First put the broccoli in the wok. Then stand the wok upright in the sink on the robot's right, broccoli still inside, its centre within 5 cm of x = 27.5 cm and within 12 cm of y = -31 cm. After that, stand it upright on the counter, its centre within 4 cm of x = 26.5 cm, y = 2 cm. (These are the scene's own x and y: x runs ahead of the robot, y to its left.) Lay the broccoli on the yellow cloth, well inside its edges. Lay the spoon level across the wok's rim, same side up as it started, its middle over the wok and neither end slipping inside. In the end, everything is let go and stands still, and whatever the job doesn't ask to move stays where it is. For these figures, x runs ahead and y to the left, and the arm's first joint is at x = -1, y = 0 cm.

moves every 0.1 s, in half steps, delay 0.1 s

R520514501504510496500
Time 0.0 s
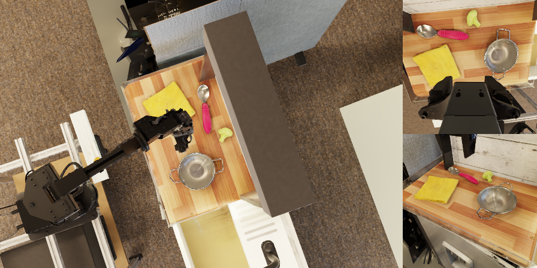C586 R492764270501600491477509597056

R542536502506516492500
R572556503512528487500
R592576501516540485500
R595582498518544484492
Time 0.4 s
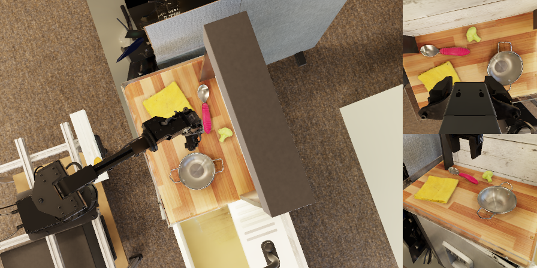C586 R502769272509600498491502600056

R589584498516544485492
R560574498509526495500
R531564496501506501500
R513540499
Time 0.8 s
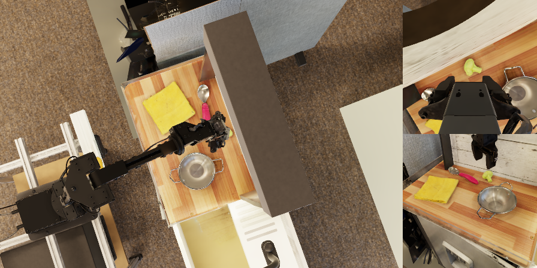C586 R517782272518598505514492599049

R504522499
R500512500
R501510499
R501510499
R500510500
R499510499
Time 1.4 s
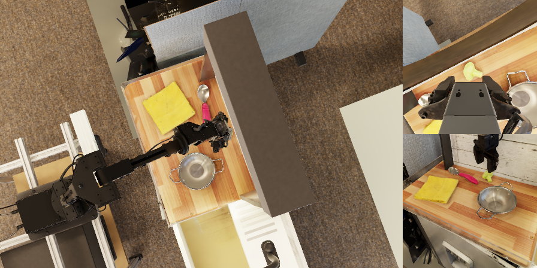C586 R518785272518598505515492599049

R500506500
R500504500
hold
hold
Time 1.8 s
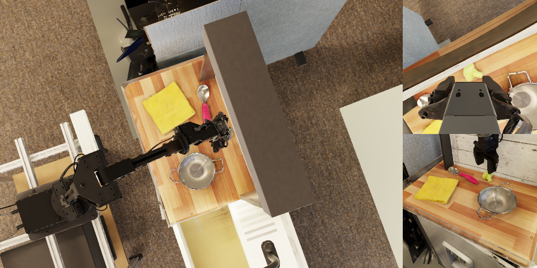C586 R518786272518598505514492599049

hold
R498518494499500501500
R496536490496500504500
R498546491496500504500
R500552494
R500542497
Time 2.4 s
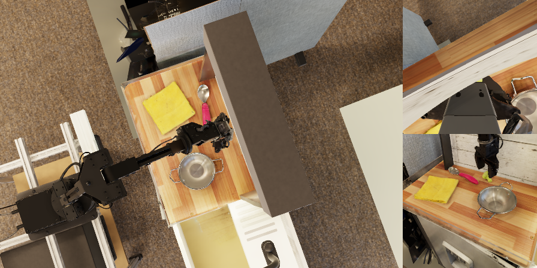C586 R519791272518598506515492599049

R497530497
R497514497499502501472
R497506497499502501472
R497502497499500501485
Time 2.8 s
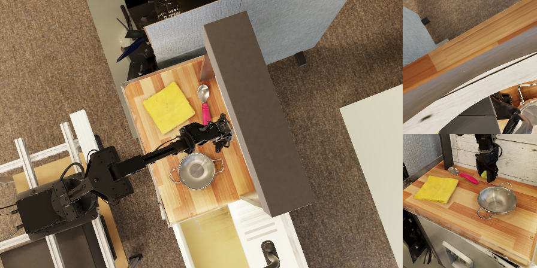C586 R520796272517598505515492599035

R496504496499500501487
R497504497499500501487
R497502497499502501487
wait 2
R497502497
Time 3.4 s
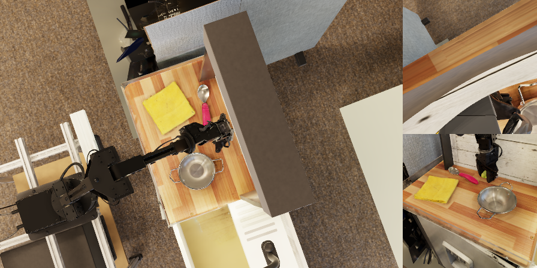C586 R520796272517598505515492599034

hold
R501468501500500500490
R505436503501498499490
R498418494
R494398487505500493490
R473420460503500495490
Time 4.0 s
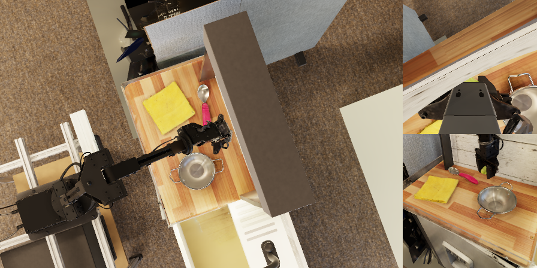C586 R518788271515599503515494599034

R451450436
R435480418
R433494413503502500490
R443512427
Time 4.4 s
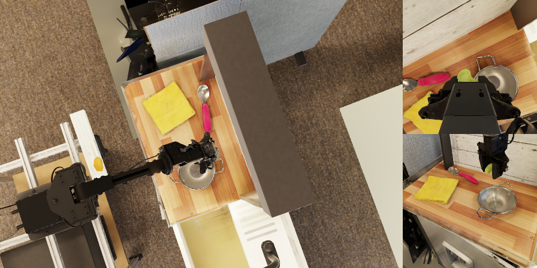C586 R507780257515599503513496599034

R457528442
R473536470
R491536490
R499520501
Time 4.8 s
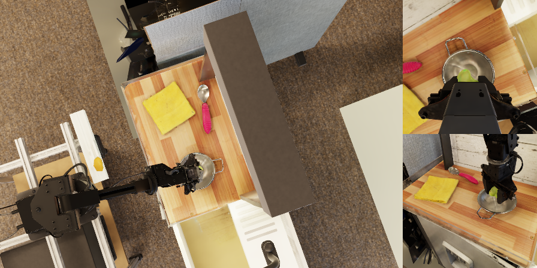C586 R500786247516599503514495599034

R500506503
hold
R503498503
R503498503
R503498503
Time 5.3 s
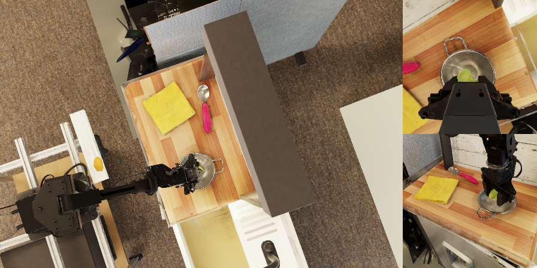C586 R500788247516599503514494599034

hold
hold
hold
R500510503
R501522504
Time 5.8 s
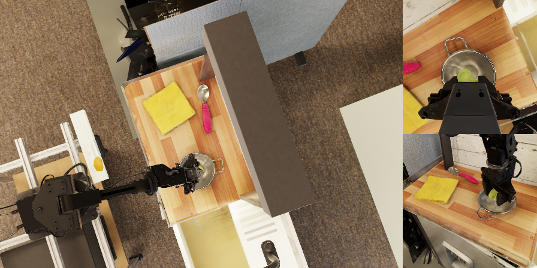C586 R500788247517598504514493599034

R498526504
R497522503
R496512501
R494506502
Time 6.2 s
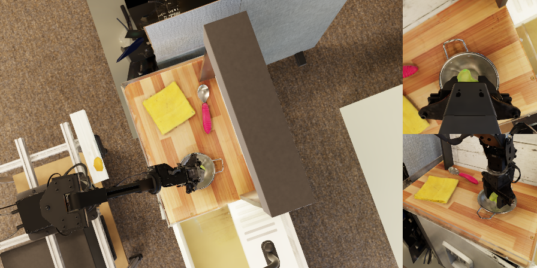C586 R501792247518598504514493599034

R496504501
hold
R496502501
R496502501
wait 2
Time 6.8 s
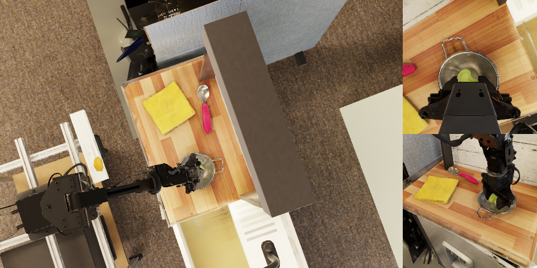C586 R501792247517598504514493599034

hold
R500500500500500500514
R500500500500500500512
R500500500500500500508
hold
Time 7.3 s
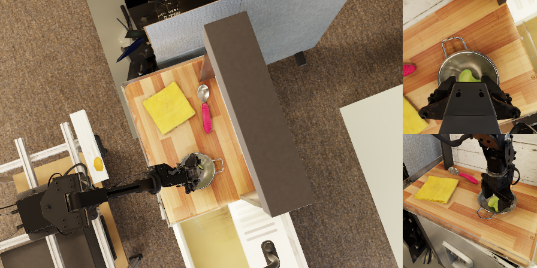C586 R501792247517598504514493599045

hold
hold
R500470500
R499440501
R505436514496502501500
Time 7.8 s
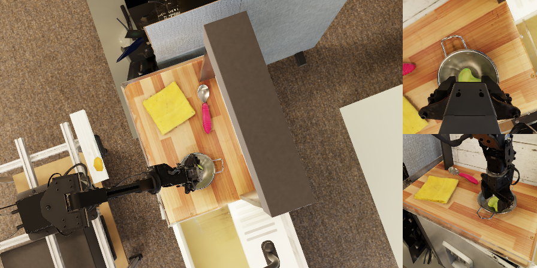C586 R499791247515599504514494599045

R517442528490506501500
R523476547471508515483
R529502563453510528483
R525520564460506527485
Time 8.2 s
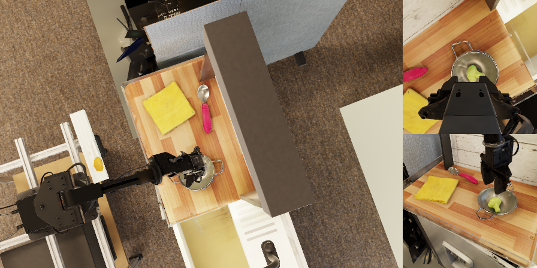C586 R502782252506599490526508596034

R521526554472502520493
R513512526484500509500
R506502510
R503494503
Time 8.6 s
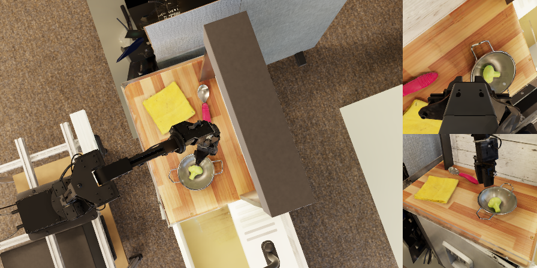C586 R505786260492596475526526593023

R503494500
R503492500
R503494500
R503494500
R503496503
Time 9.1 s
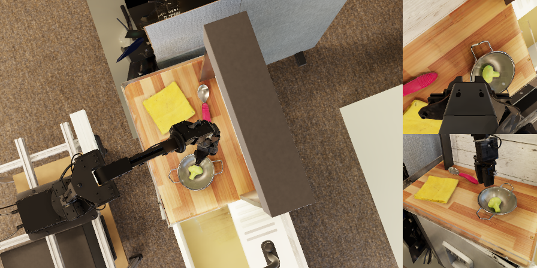C586 R505786260493596474526527593023

hold
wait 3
R501510489501502499500
R498522480
R500532479
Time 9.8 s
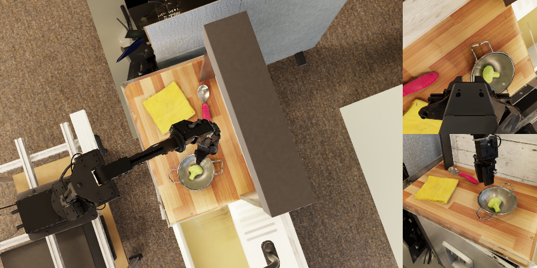C586 R505786260494596474526527593023

R494538481
R495534486
R495526486
R496518490500504503478
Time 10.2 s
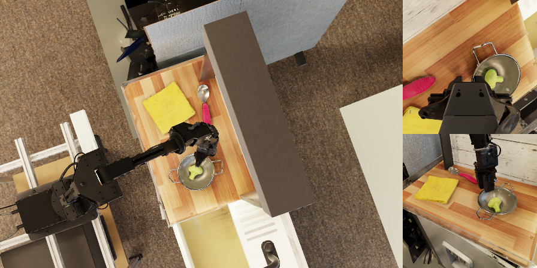C586 R505791259495596474525527593023

R498510491501504501478
R498508491501502501491
R498508494
R498508491501502501495
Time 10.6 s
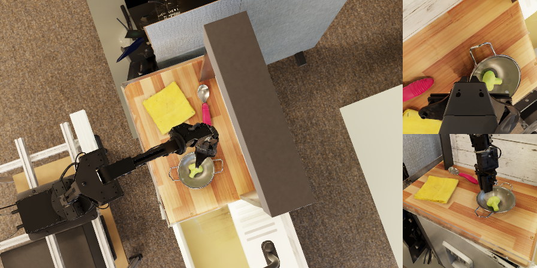C586 R505792259494596474525527593006

R499508493500502500495
R499506496
R498506494
R499504496
R499504496
R499504496
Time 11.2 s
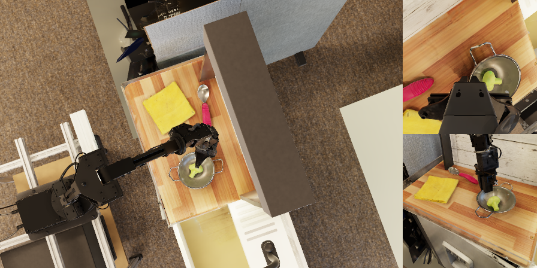C586 R505792259495596474525526593006

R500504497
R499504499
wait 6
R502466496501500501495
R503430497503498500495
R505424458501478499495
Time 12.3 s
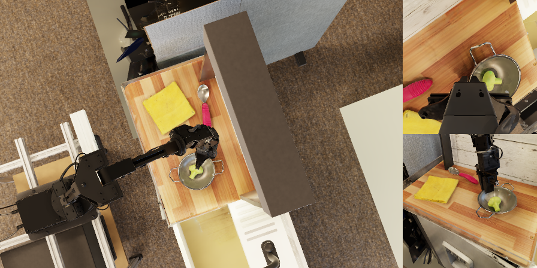C586 R504791257493596473525528593006

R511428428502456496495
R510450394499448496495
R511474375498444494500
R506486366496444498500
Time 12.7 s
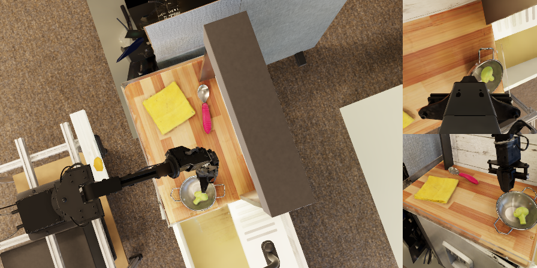C586 R506783240501596472492528596000

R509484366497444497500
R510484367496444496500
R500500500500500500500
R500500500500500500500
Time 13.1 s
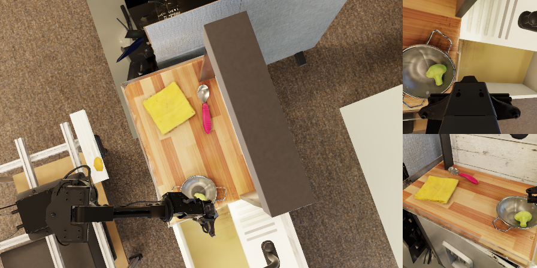C586 R508784215512595473462530587000

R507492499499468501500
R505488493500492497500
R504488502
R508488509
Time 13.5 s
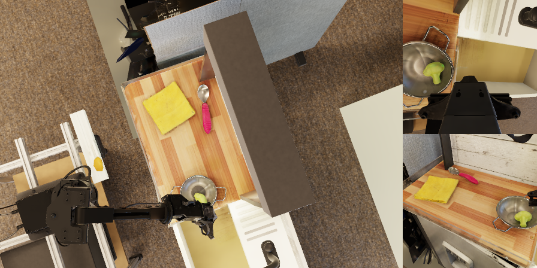C586 R507784215512595473455530584000

R508486509
R505470517
R503456524500500497500
R489464550500496497514
R477476579502490496509
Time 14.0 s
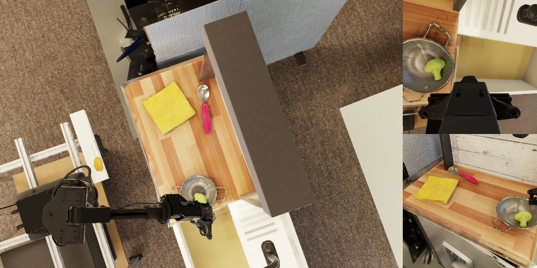C586 R506781216512595472456530584002

R467490604503486497512
R458502612503486500505
R461510604503484500510
R468514593503484500507
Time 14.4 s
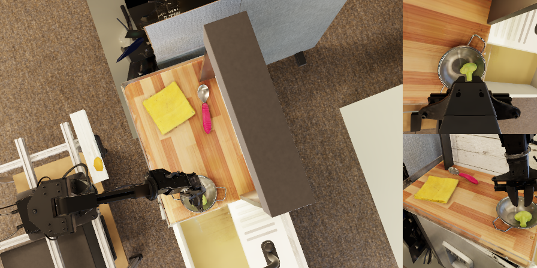C586 R500781233515595474451530582017

R481518560501490499500
R494522532501494499500
R498514513
R497506508
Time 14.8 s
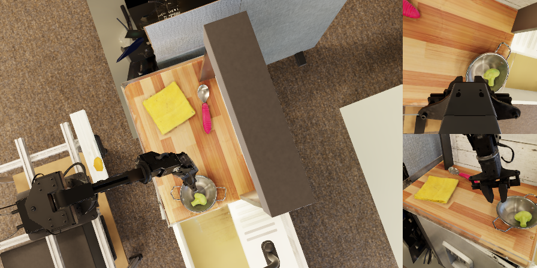C586 R497784243517596477448529580022

R498500507
R500500506
R498500507
R498500507
R500500506
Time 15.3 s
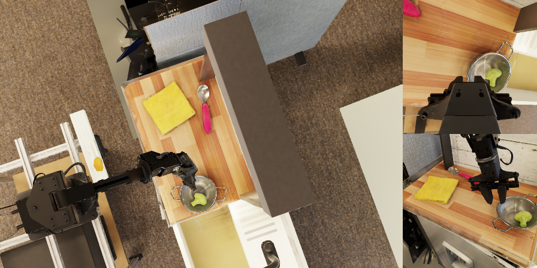C586 R497785243517596477448528580022

hold
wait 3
R505516490
R507536481500504500500
R505536479
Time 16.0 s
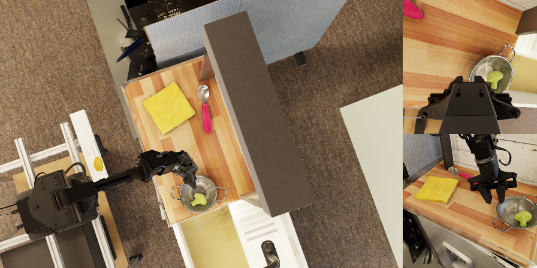C586 R498786244518596478447528580022

R501530483
R502516487500502500479
R499508490499500501479
R502500493500500500492
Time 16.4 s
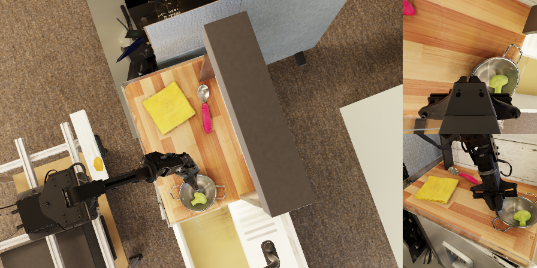C586 R498791243517596478447528580008

R499500493499500501495
R499500493500502500495
R499500493500500500495
R500500494
R499500493
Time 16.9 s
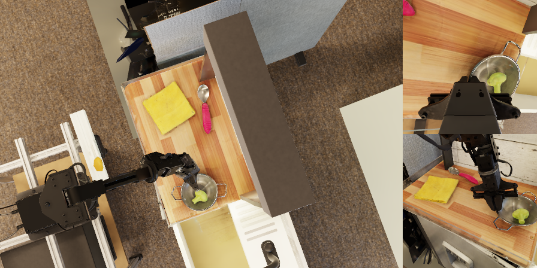C586 R498791243517596478448528580006

hold
hold
hold
R500500500500500500514
R497502500499500501511
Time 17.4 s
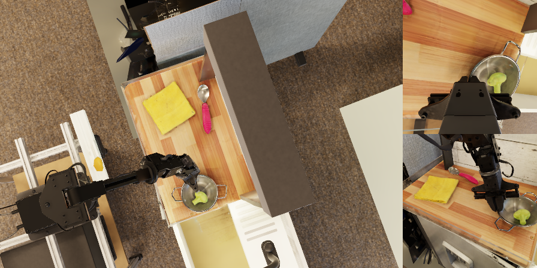C586 R498791242517596478448528581007

R500500500500500500508
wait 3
R502504506
R505508509500496500500
R505506509500496500484
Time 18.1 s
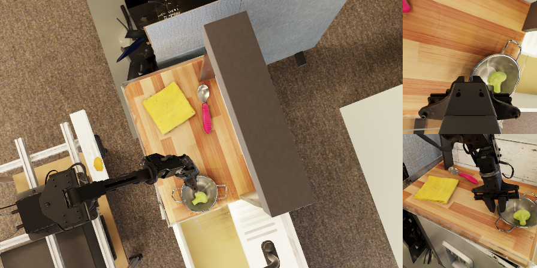C586 R498792242517596478448528581016

R505500506499498499484
R503500503500500500495
R503500503500500500495
R503500503500500500495
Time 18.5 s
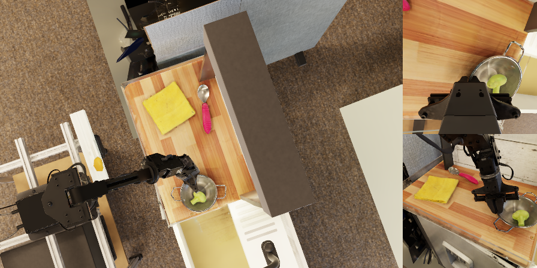C586 R498793242516596478447528580006

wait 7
R499480501
R497460503
R501438501
R505424503
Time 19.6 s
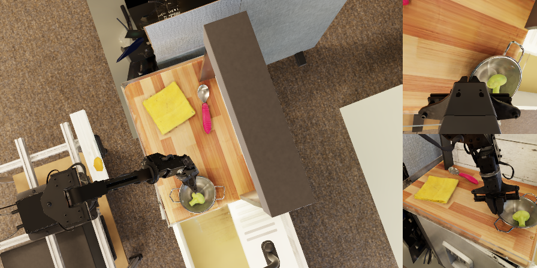C586 R497790241513596476446528579006

R505432503503502495495
R503448503503502495495
R503470503
R504482502
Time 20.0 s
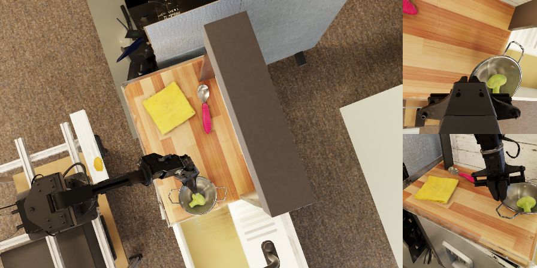C586 R498781241514596476447528580006

R501490501
R501490501
R503490503
R503490503
R501492501
R500494500
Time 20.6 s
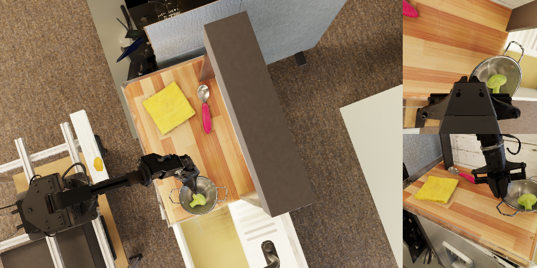C586 R498779242515596477447528580006

hold
hold
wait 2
R508502479500508500495
R518504457499516499495
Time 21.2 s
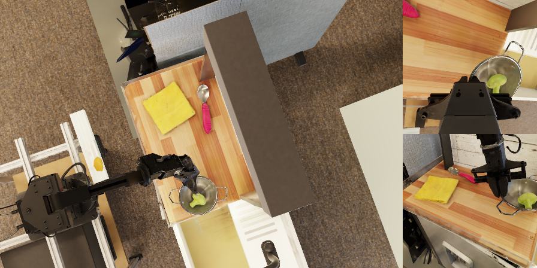C586 R498779242516596477447528580006

R531506424497528497495
R542510390496538498495
R547516375496544498495
R546516374496544498495
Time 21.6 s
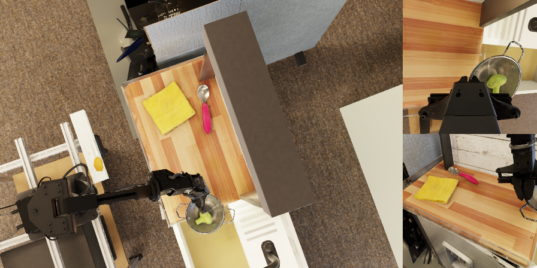C586 R505778228514596475464529589006

R543526374494546500495
R541534375494548500495
R530570401496530501495
R519600422497514503495
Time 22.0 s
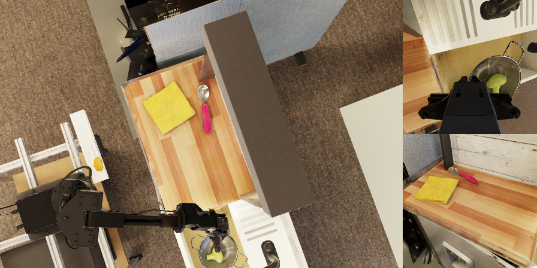C586 R515782206509595469491532594006

R510620451500506503495
R505624466
R500612482
R498598489
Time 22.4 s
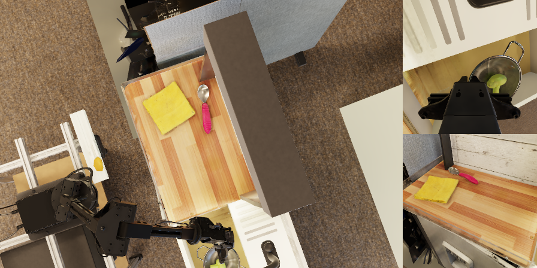C586 R517803197506595468495532595006

R498568491
R498546494
R498534494
R500528497
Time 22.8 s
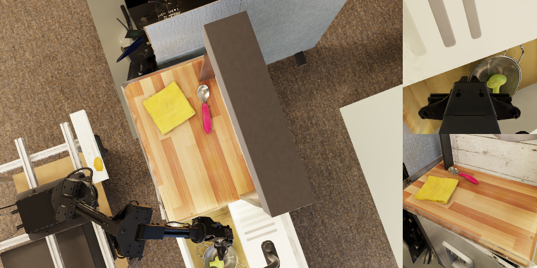C586 R517815197505595468495532595006

R497520497
R499512496
R502506496
R502506496
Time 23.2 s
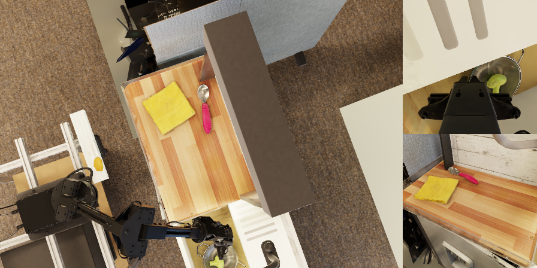C586 R517817196505595468495532594006

R499506496
R497506497
R500504497
R499504499
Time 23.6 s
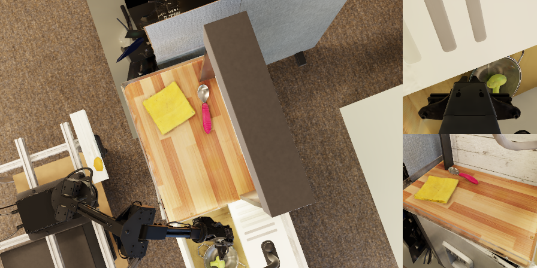C586 R518817196505594468495533594006

hold
hold
hold
hold
R500500500500500500517
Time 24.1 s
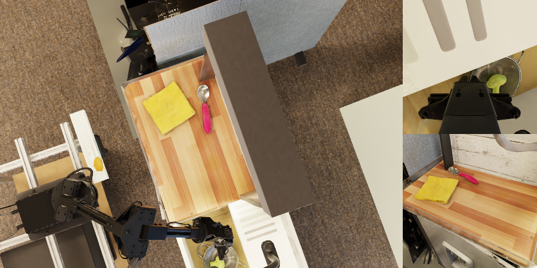C586 R518818196505594468495533594006

R500500500499500501517
R500500500500500500513
hold
hold
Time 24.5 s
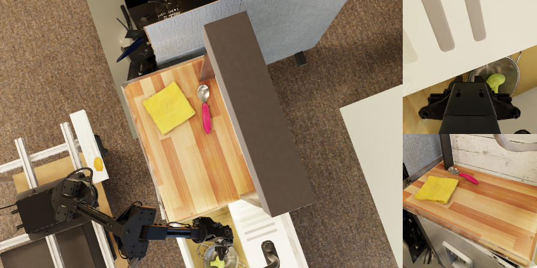C586 R518818196506594467495533594022

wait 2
R495488512500498503500
R494474524501496504500
R495472521
R495472515
R492484512
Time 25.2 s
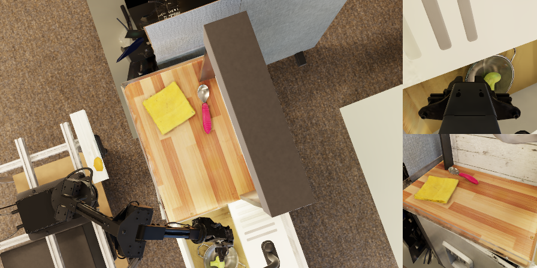C586 R518814196506594467495533594022

R494494511
R494500508
R494500508
R494500508
R494500508
R495498507
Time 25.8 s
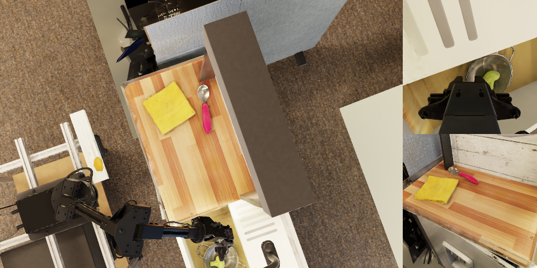C586 R518813197506594467495533594022

R497498505
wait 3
R503514489499502499500
R505528479499506496500
R507530481
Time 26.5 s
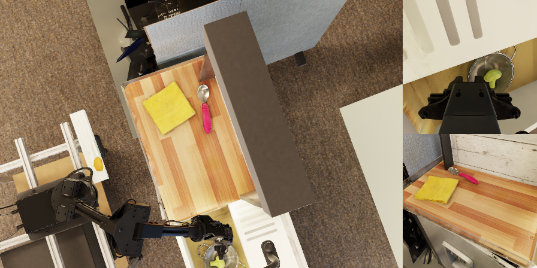C586 R517813197505594467495533594022

R507528483
R509514489500500497478
R509506489499502496478
R508504491499502496491
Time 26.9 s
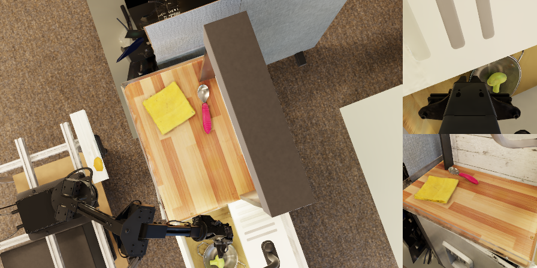C586 R517817197504595468495532595008

R508504491500502497495
R506504492499500499495
R506504492497500497495
R503502492
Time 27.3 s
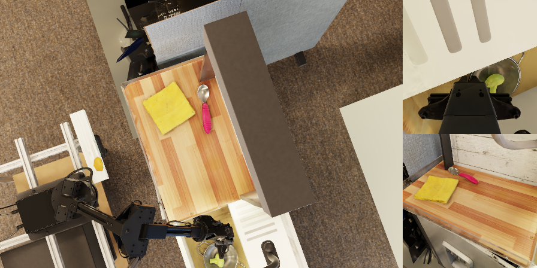C586 R518817197505594467496533594006

R502504496
hold
hold
hold
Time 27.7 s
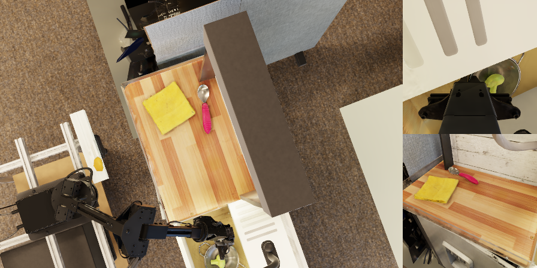C586 R518817196506594467496533594006

hold
R494472505501500501495
R490444509503502503495
R488408513
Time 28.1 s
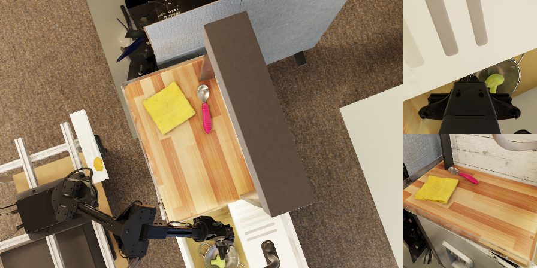C586 R518816196505594467495533594006

R495372515
R496360520
R494360524
R471380528
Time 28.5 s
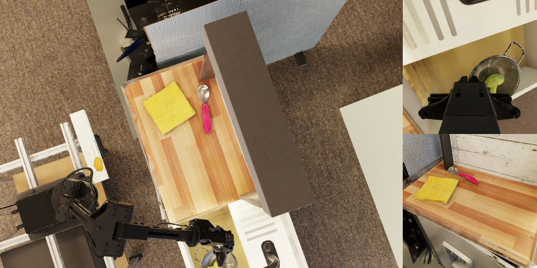C586 R515794196502594467497533594006

R456400534
R429438553
R411470563501494499495
R424488595503494500495
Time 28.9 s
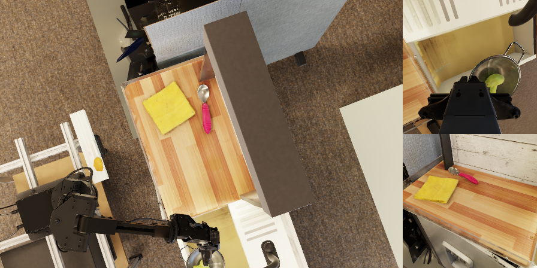C586 R504779202502594467497533594006

R447488617503494497495
R467492637501490499495
R473496642503492500495
R476496642504490502495
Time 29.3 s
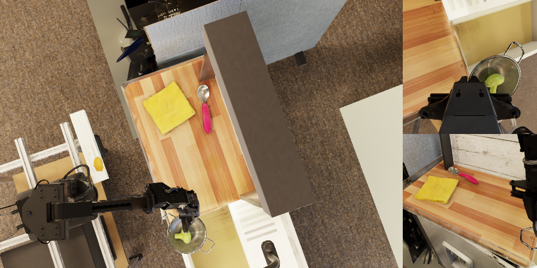C586 R496779224504595468499532595006

R475498640504490504495
R476498639503492503495
R479496642503492503495
R478508632503492503495
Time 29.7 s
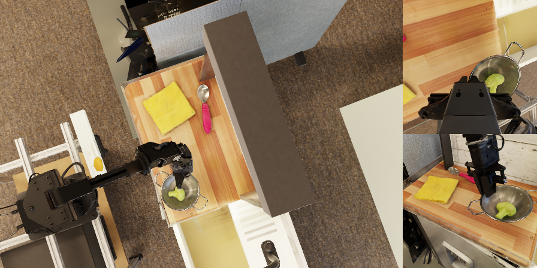C586 R492779250504596471498529596006

R479520621503492503495
R480542577500494506495
R484556539500494503495
R489550515
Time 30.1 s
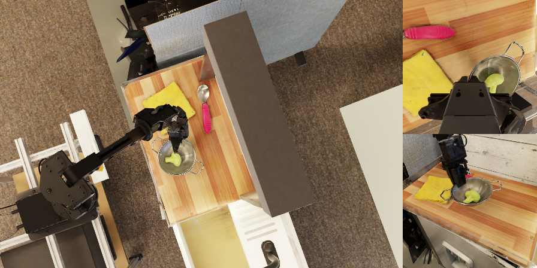C586 R490785268503596472495528596006

R491536505
R489528502
R489522502
R490512504
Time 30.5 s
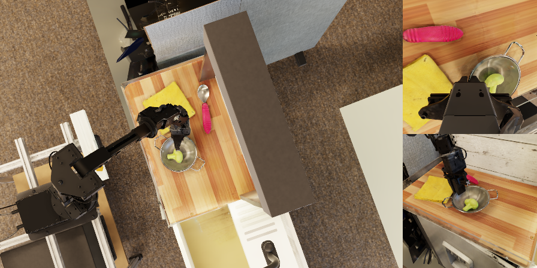C586 R490792270503596474496526596006

R490506504
R489504502
R490506504
R490506504
R489504502
R491504502
R493504501
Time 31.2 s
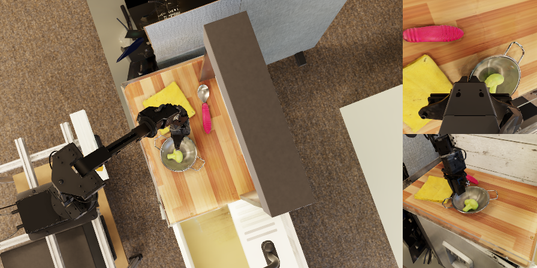C586 R490792270504596473495527596006

R496502501
R497502500
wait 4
R497500500499500501517
R497502500499500501517
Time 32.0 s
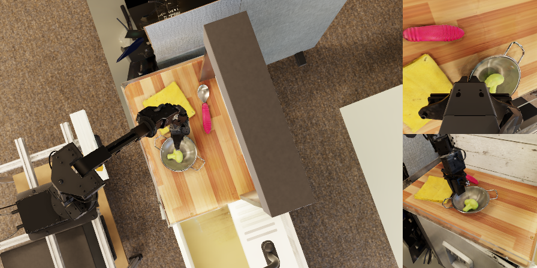C586 R490792270504596473494527596008

R500500500499502501512
R507490502
R507492502
R506494500
R504496502
R507462507503500497500
R510426515504498496500
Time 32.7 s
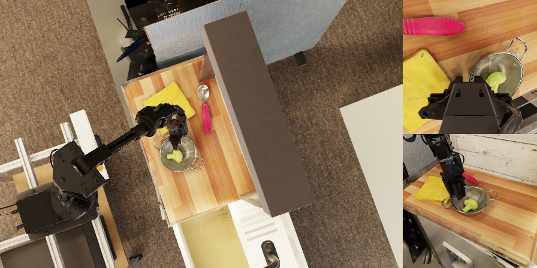C586 R488793270502596471494529596022

R509424508504494496500
R506438495506488498500
R502480466508466503516
R505510442512446508516
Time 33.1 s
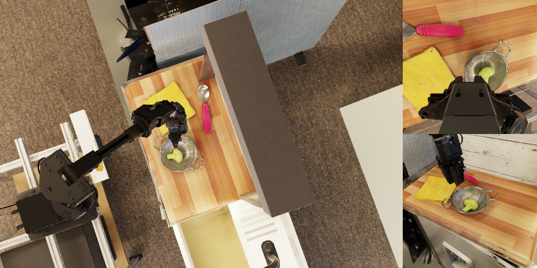C586 R489782270505597475484526595025

R504524435509454508515
R504526438508468506508
R501514465505484503500
R498504483
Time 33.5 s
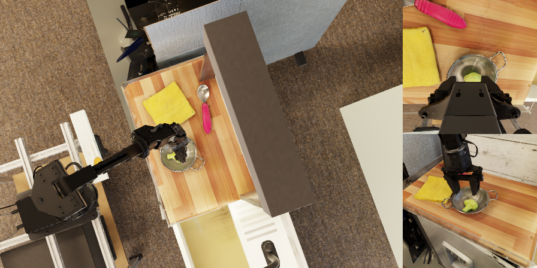C586 R490786261507598483453518587044

R502500496
R500498497
hold
R500514492497500500500
R502530487
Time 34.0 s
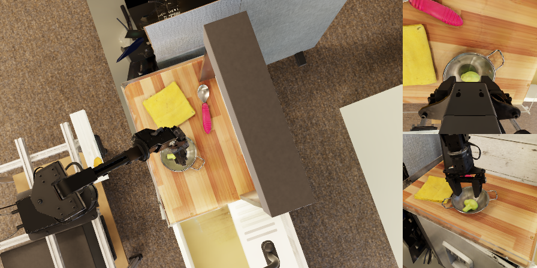C586 R490786260507598483453518587044

R501540486
R499542487
R498536489496500504500
R499526490
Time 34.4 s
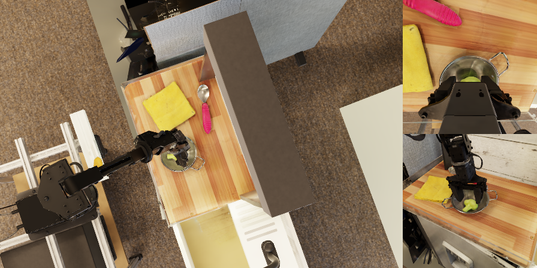C586 R491792259507599485454517587044

R499516493496500501476
R499508493497500500476
R499504493499500501487
R499504496497500503491
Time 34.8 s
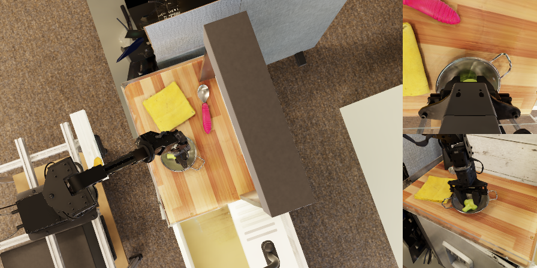C586 R491794258507598484454517587030

R499504496499500501491
R498504494499500501491
R499504496
R499504496
R497502497
R499502499
hold
R503486503
R505470506501498499490
R505474506
R504486504
R504488504
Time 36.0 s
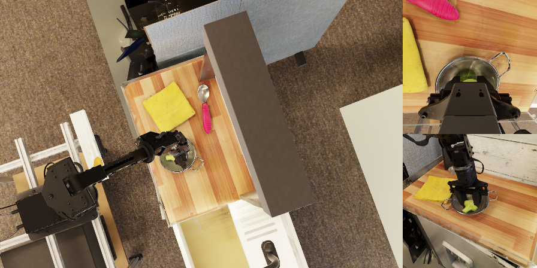C586 R490793258505598482453518586030

R505488506
R505488506
R505488506
R504490504
R504492504
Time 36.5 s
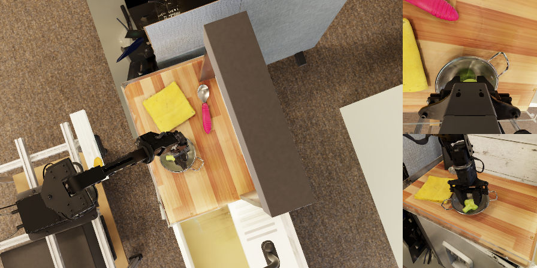C586 R490793257506598482453518587030

R503496503
hold
hold
hold
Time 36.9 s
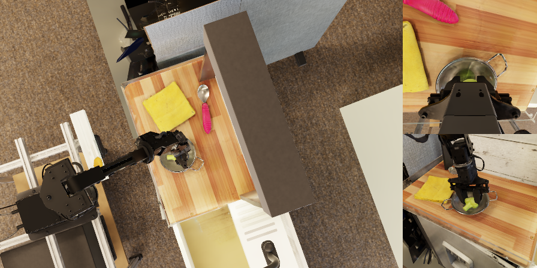C586 R491792258506598483453518587030

hold
R500472500
R499442501
R499430525503492497490
R497432548503482497490
R489466587501462499490
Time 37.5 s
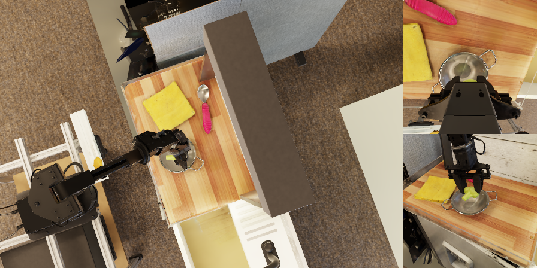C586 R491781258506598482451519585030

R479494626501446499490
R471512639499438501490
R470522634497436503490
R478548592497460503490
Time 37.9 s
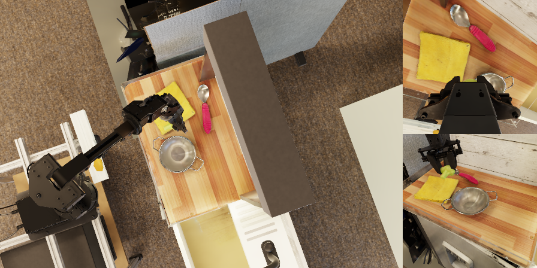C586 R489777281515598487425520563030

R481572551497482503490
R490570522497494503490
R494556505
R496544501
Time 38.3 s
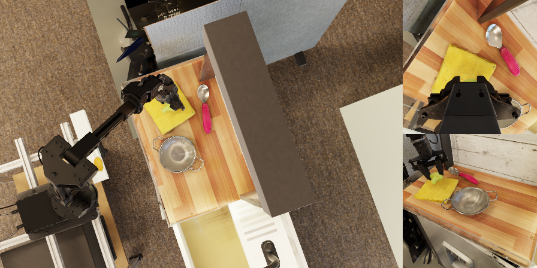C586 R487787291515598488417519552030

R496536501
R493526498
R493516498
R494510500
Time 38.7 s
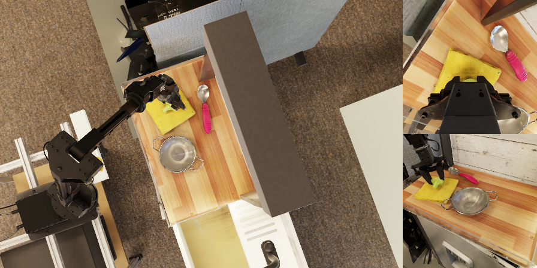C586 R487791292514598488417518553030

R496510498
R496510498
R496510498
R496508498
R496506498
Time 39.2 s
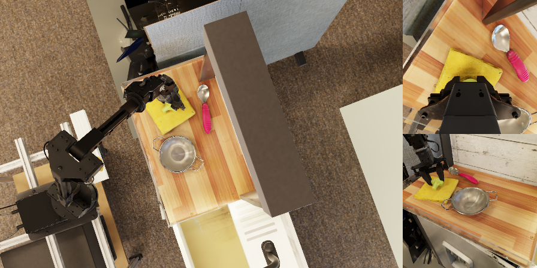C586 R487792292514598488417518553030

hold
hold
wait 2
R500498500500500500520
R501500499500500500520
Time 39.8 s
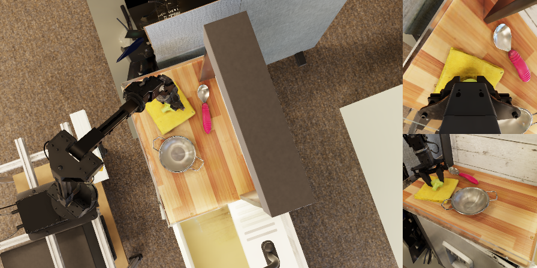C586 R486793292514598488417518552033

R500500500500500500513
hold
hold
hold
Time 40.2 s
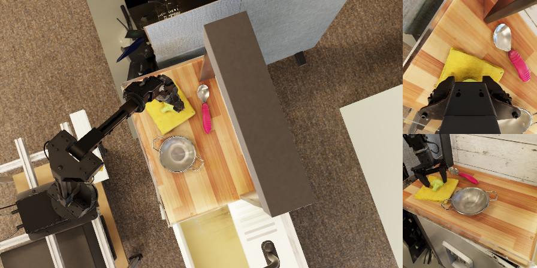C586 R486793292514598488417518552049

hold
R500470506503500500500
R499438511506500500500
R505424506506498500500
R517414507507494499500
R543442488515472508500
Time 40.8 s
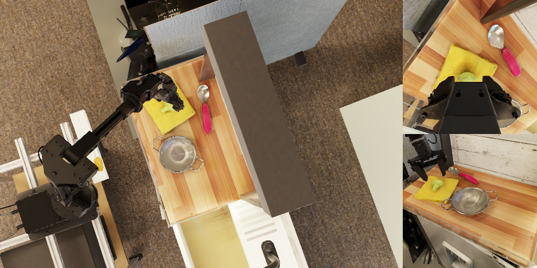C586 R486784291514598487415519549049

R568470471526450514500
R595488447527450516495
R611494441530450516495
R593510452523460514500
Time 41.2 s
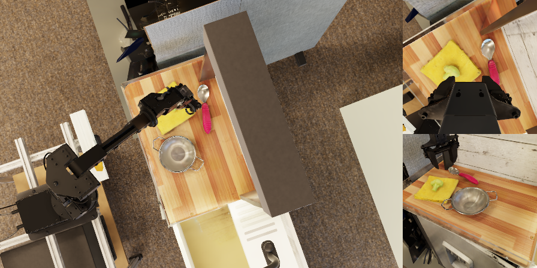C586 R498778288505600507401505510046

R569532457516470515500
R538540477509486510500
R516542491
R507522499
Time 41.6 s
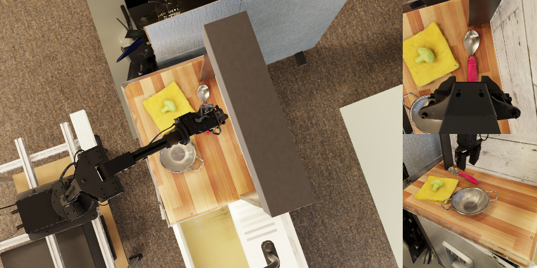C586 R509784282496599515401497490044

R506504500
R504498502
hold
hold
R503496500
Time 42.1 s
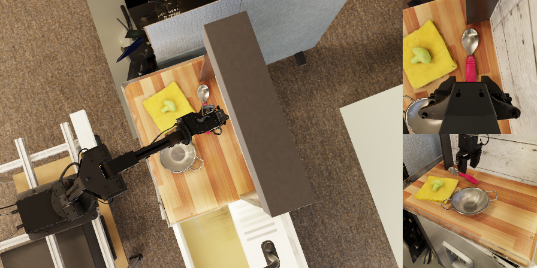C586 R510786282495599515400497491044

hold
R504498499
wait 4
R498516504
R494534511501498499500
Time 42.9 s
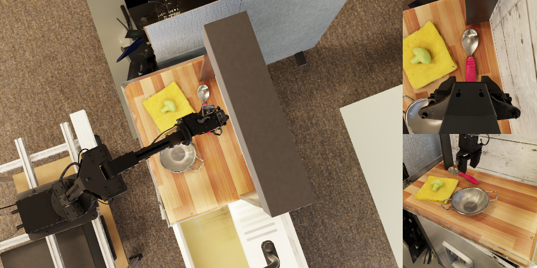C586 R510787282495599516400497491044

R489544512500496500500
R485546513
R487538509
R488528505
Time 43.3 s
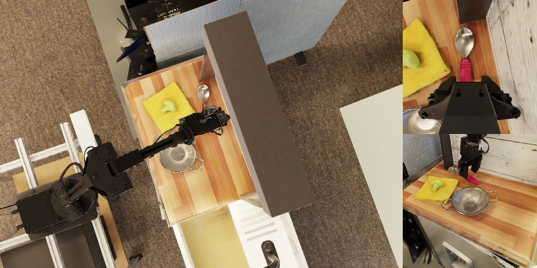C586 R511793283498598517400499492044

R490516506499496501463
R488508505500496503463
R490506506500498503478
R490506504497498503487
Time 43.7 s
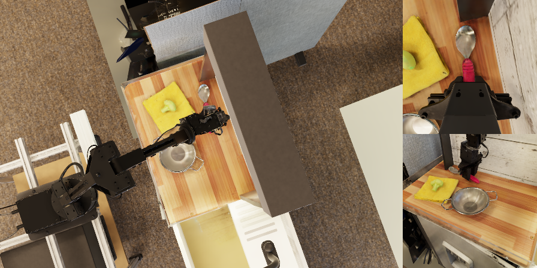C586 R511795283497598517400499491021

R490504504497498503487
R491504502499498501487
R491504502
R493502504
R494502502
R496502501
hold
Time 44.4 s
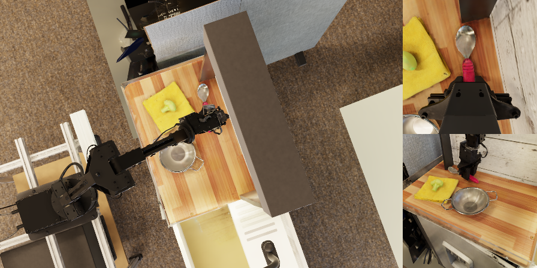C586 R511795283497598517400499491021

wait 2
R501466499
R506428498500502497490
R492418473
R483408451505502493490
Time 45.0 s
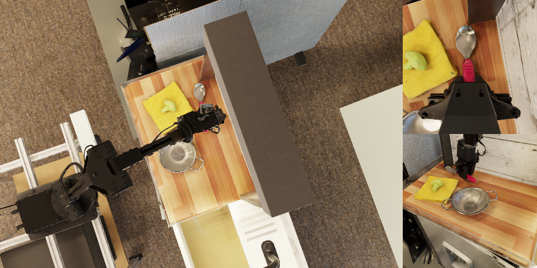C586 R508791283494598516401496491021

R463438413502504496490
R447470389
R449486379502508496490
R454488385503508495490
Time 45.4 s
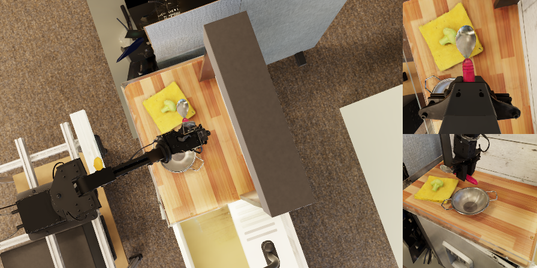C586 R497783269493598516401495488021

R471498419503508495490
R490508447502508493490
R503504473500504494490
R506496486
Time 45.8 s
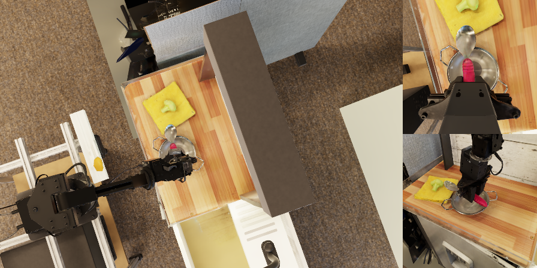C586 R490785255494598516401496490021

R512490492502502496490
R512490492502504496490
R512490492502504496490
R513490494500502494490
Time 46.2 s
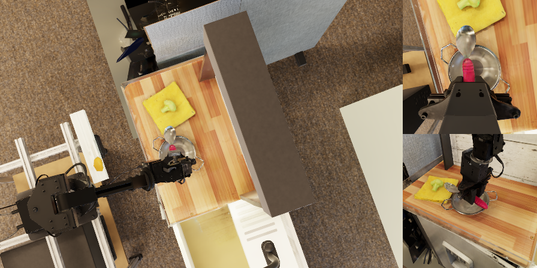C586 R489785254494598516401496490021

R509492495
R506494498
R504496499
hold
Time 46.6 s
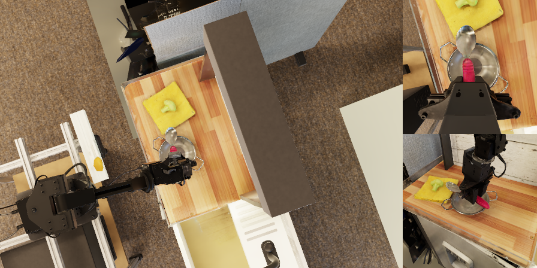C586 R490785254495598517400497491021

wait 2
R499514501
R494530502497496503490
R496530501
R496528501
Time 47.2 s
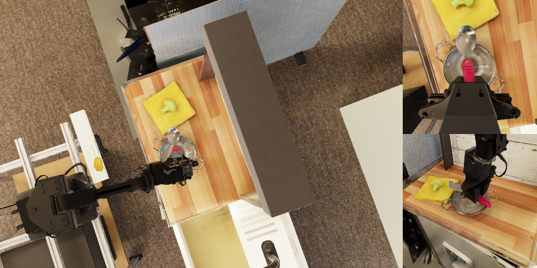C586 R491786254498599517400500491021

R494520500
R493512501
R493510501
R493510501
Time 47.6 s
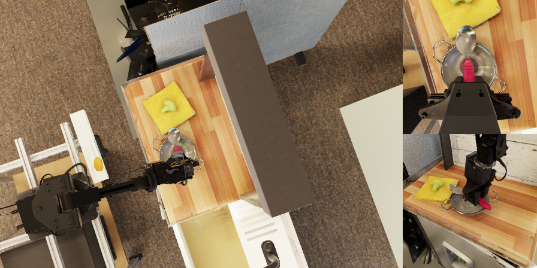C586 R492788254498599516400499491021

R493508501
R493508501
R496506501
R497504500
R497504500
R497504500
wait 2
R500502500500500500517
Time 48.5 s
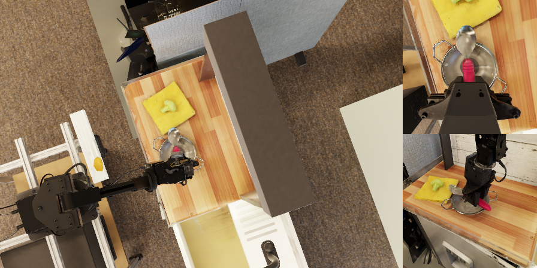C586 R491788254497599516400499491021

R499502499501500501517
R497502500501500501512
R503494500
R503494500
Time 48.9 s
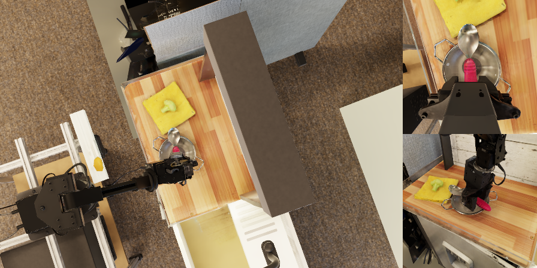C586 R491790253495599516401497490036

R503496500
hold
R506466498500502497500
R510436491
R498412491502502496513
R489398491500504494513
R485416492500502494514
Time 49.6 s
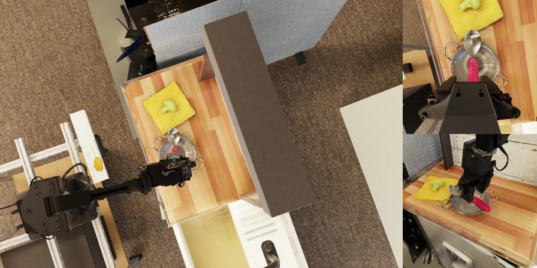C586 R489779253494598517401495490045

R490438495499500493508
R495468497
R501484499
R504492499
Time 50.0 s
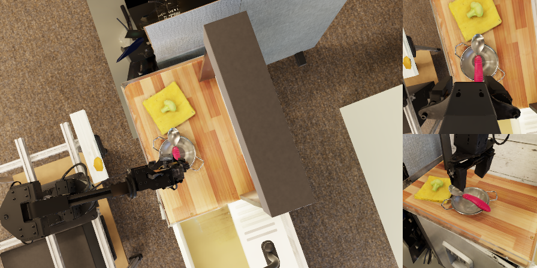C586 R486769252496598517400497490056

R503494500
R503492497
R503492497
R503494500
hold
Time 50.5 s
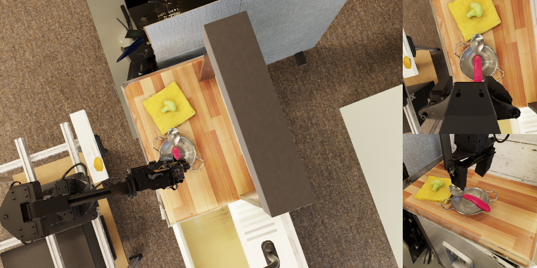C586 R487769252496599517400498490056

hold
hold
hold
hold
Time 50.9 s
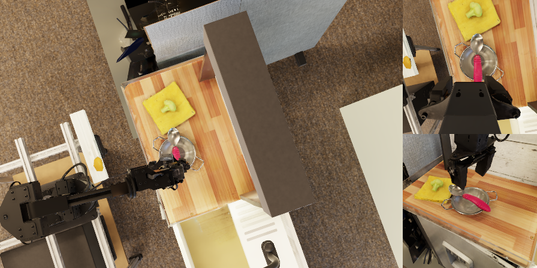C586 R487768252496599516400498491056

hold
hold
hold
hold
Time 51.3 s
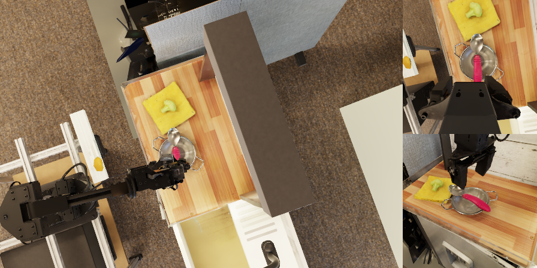C586 R487768252496599516400498491056

hold
hold
hold
hold
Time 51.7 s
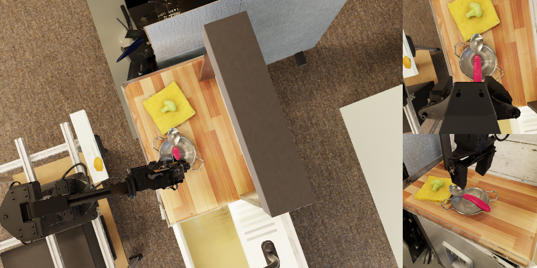C586 R487768252497599516400498491056

done
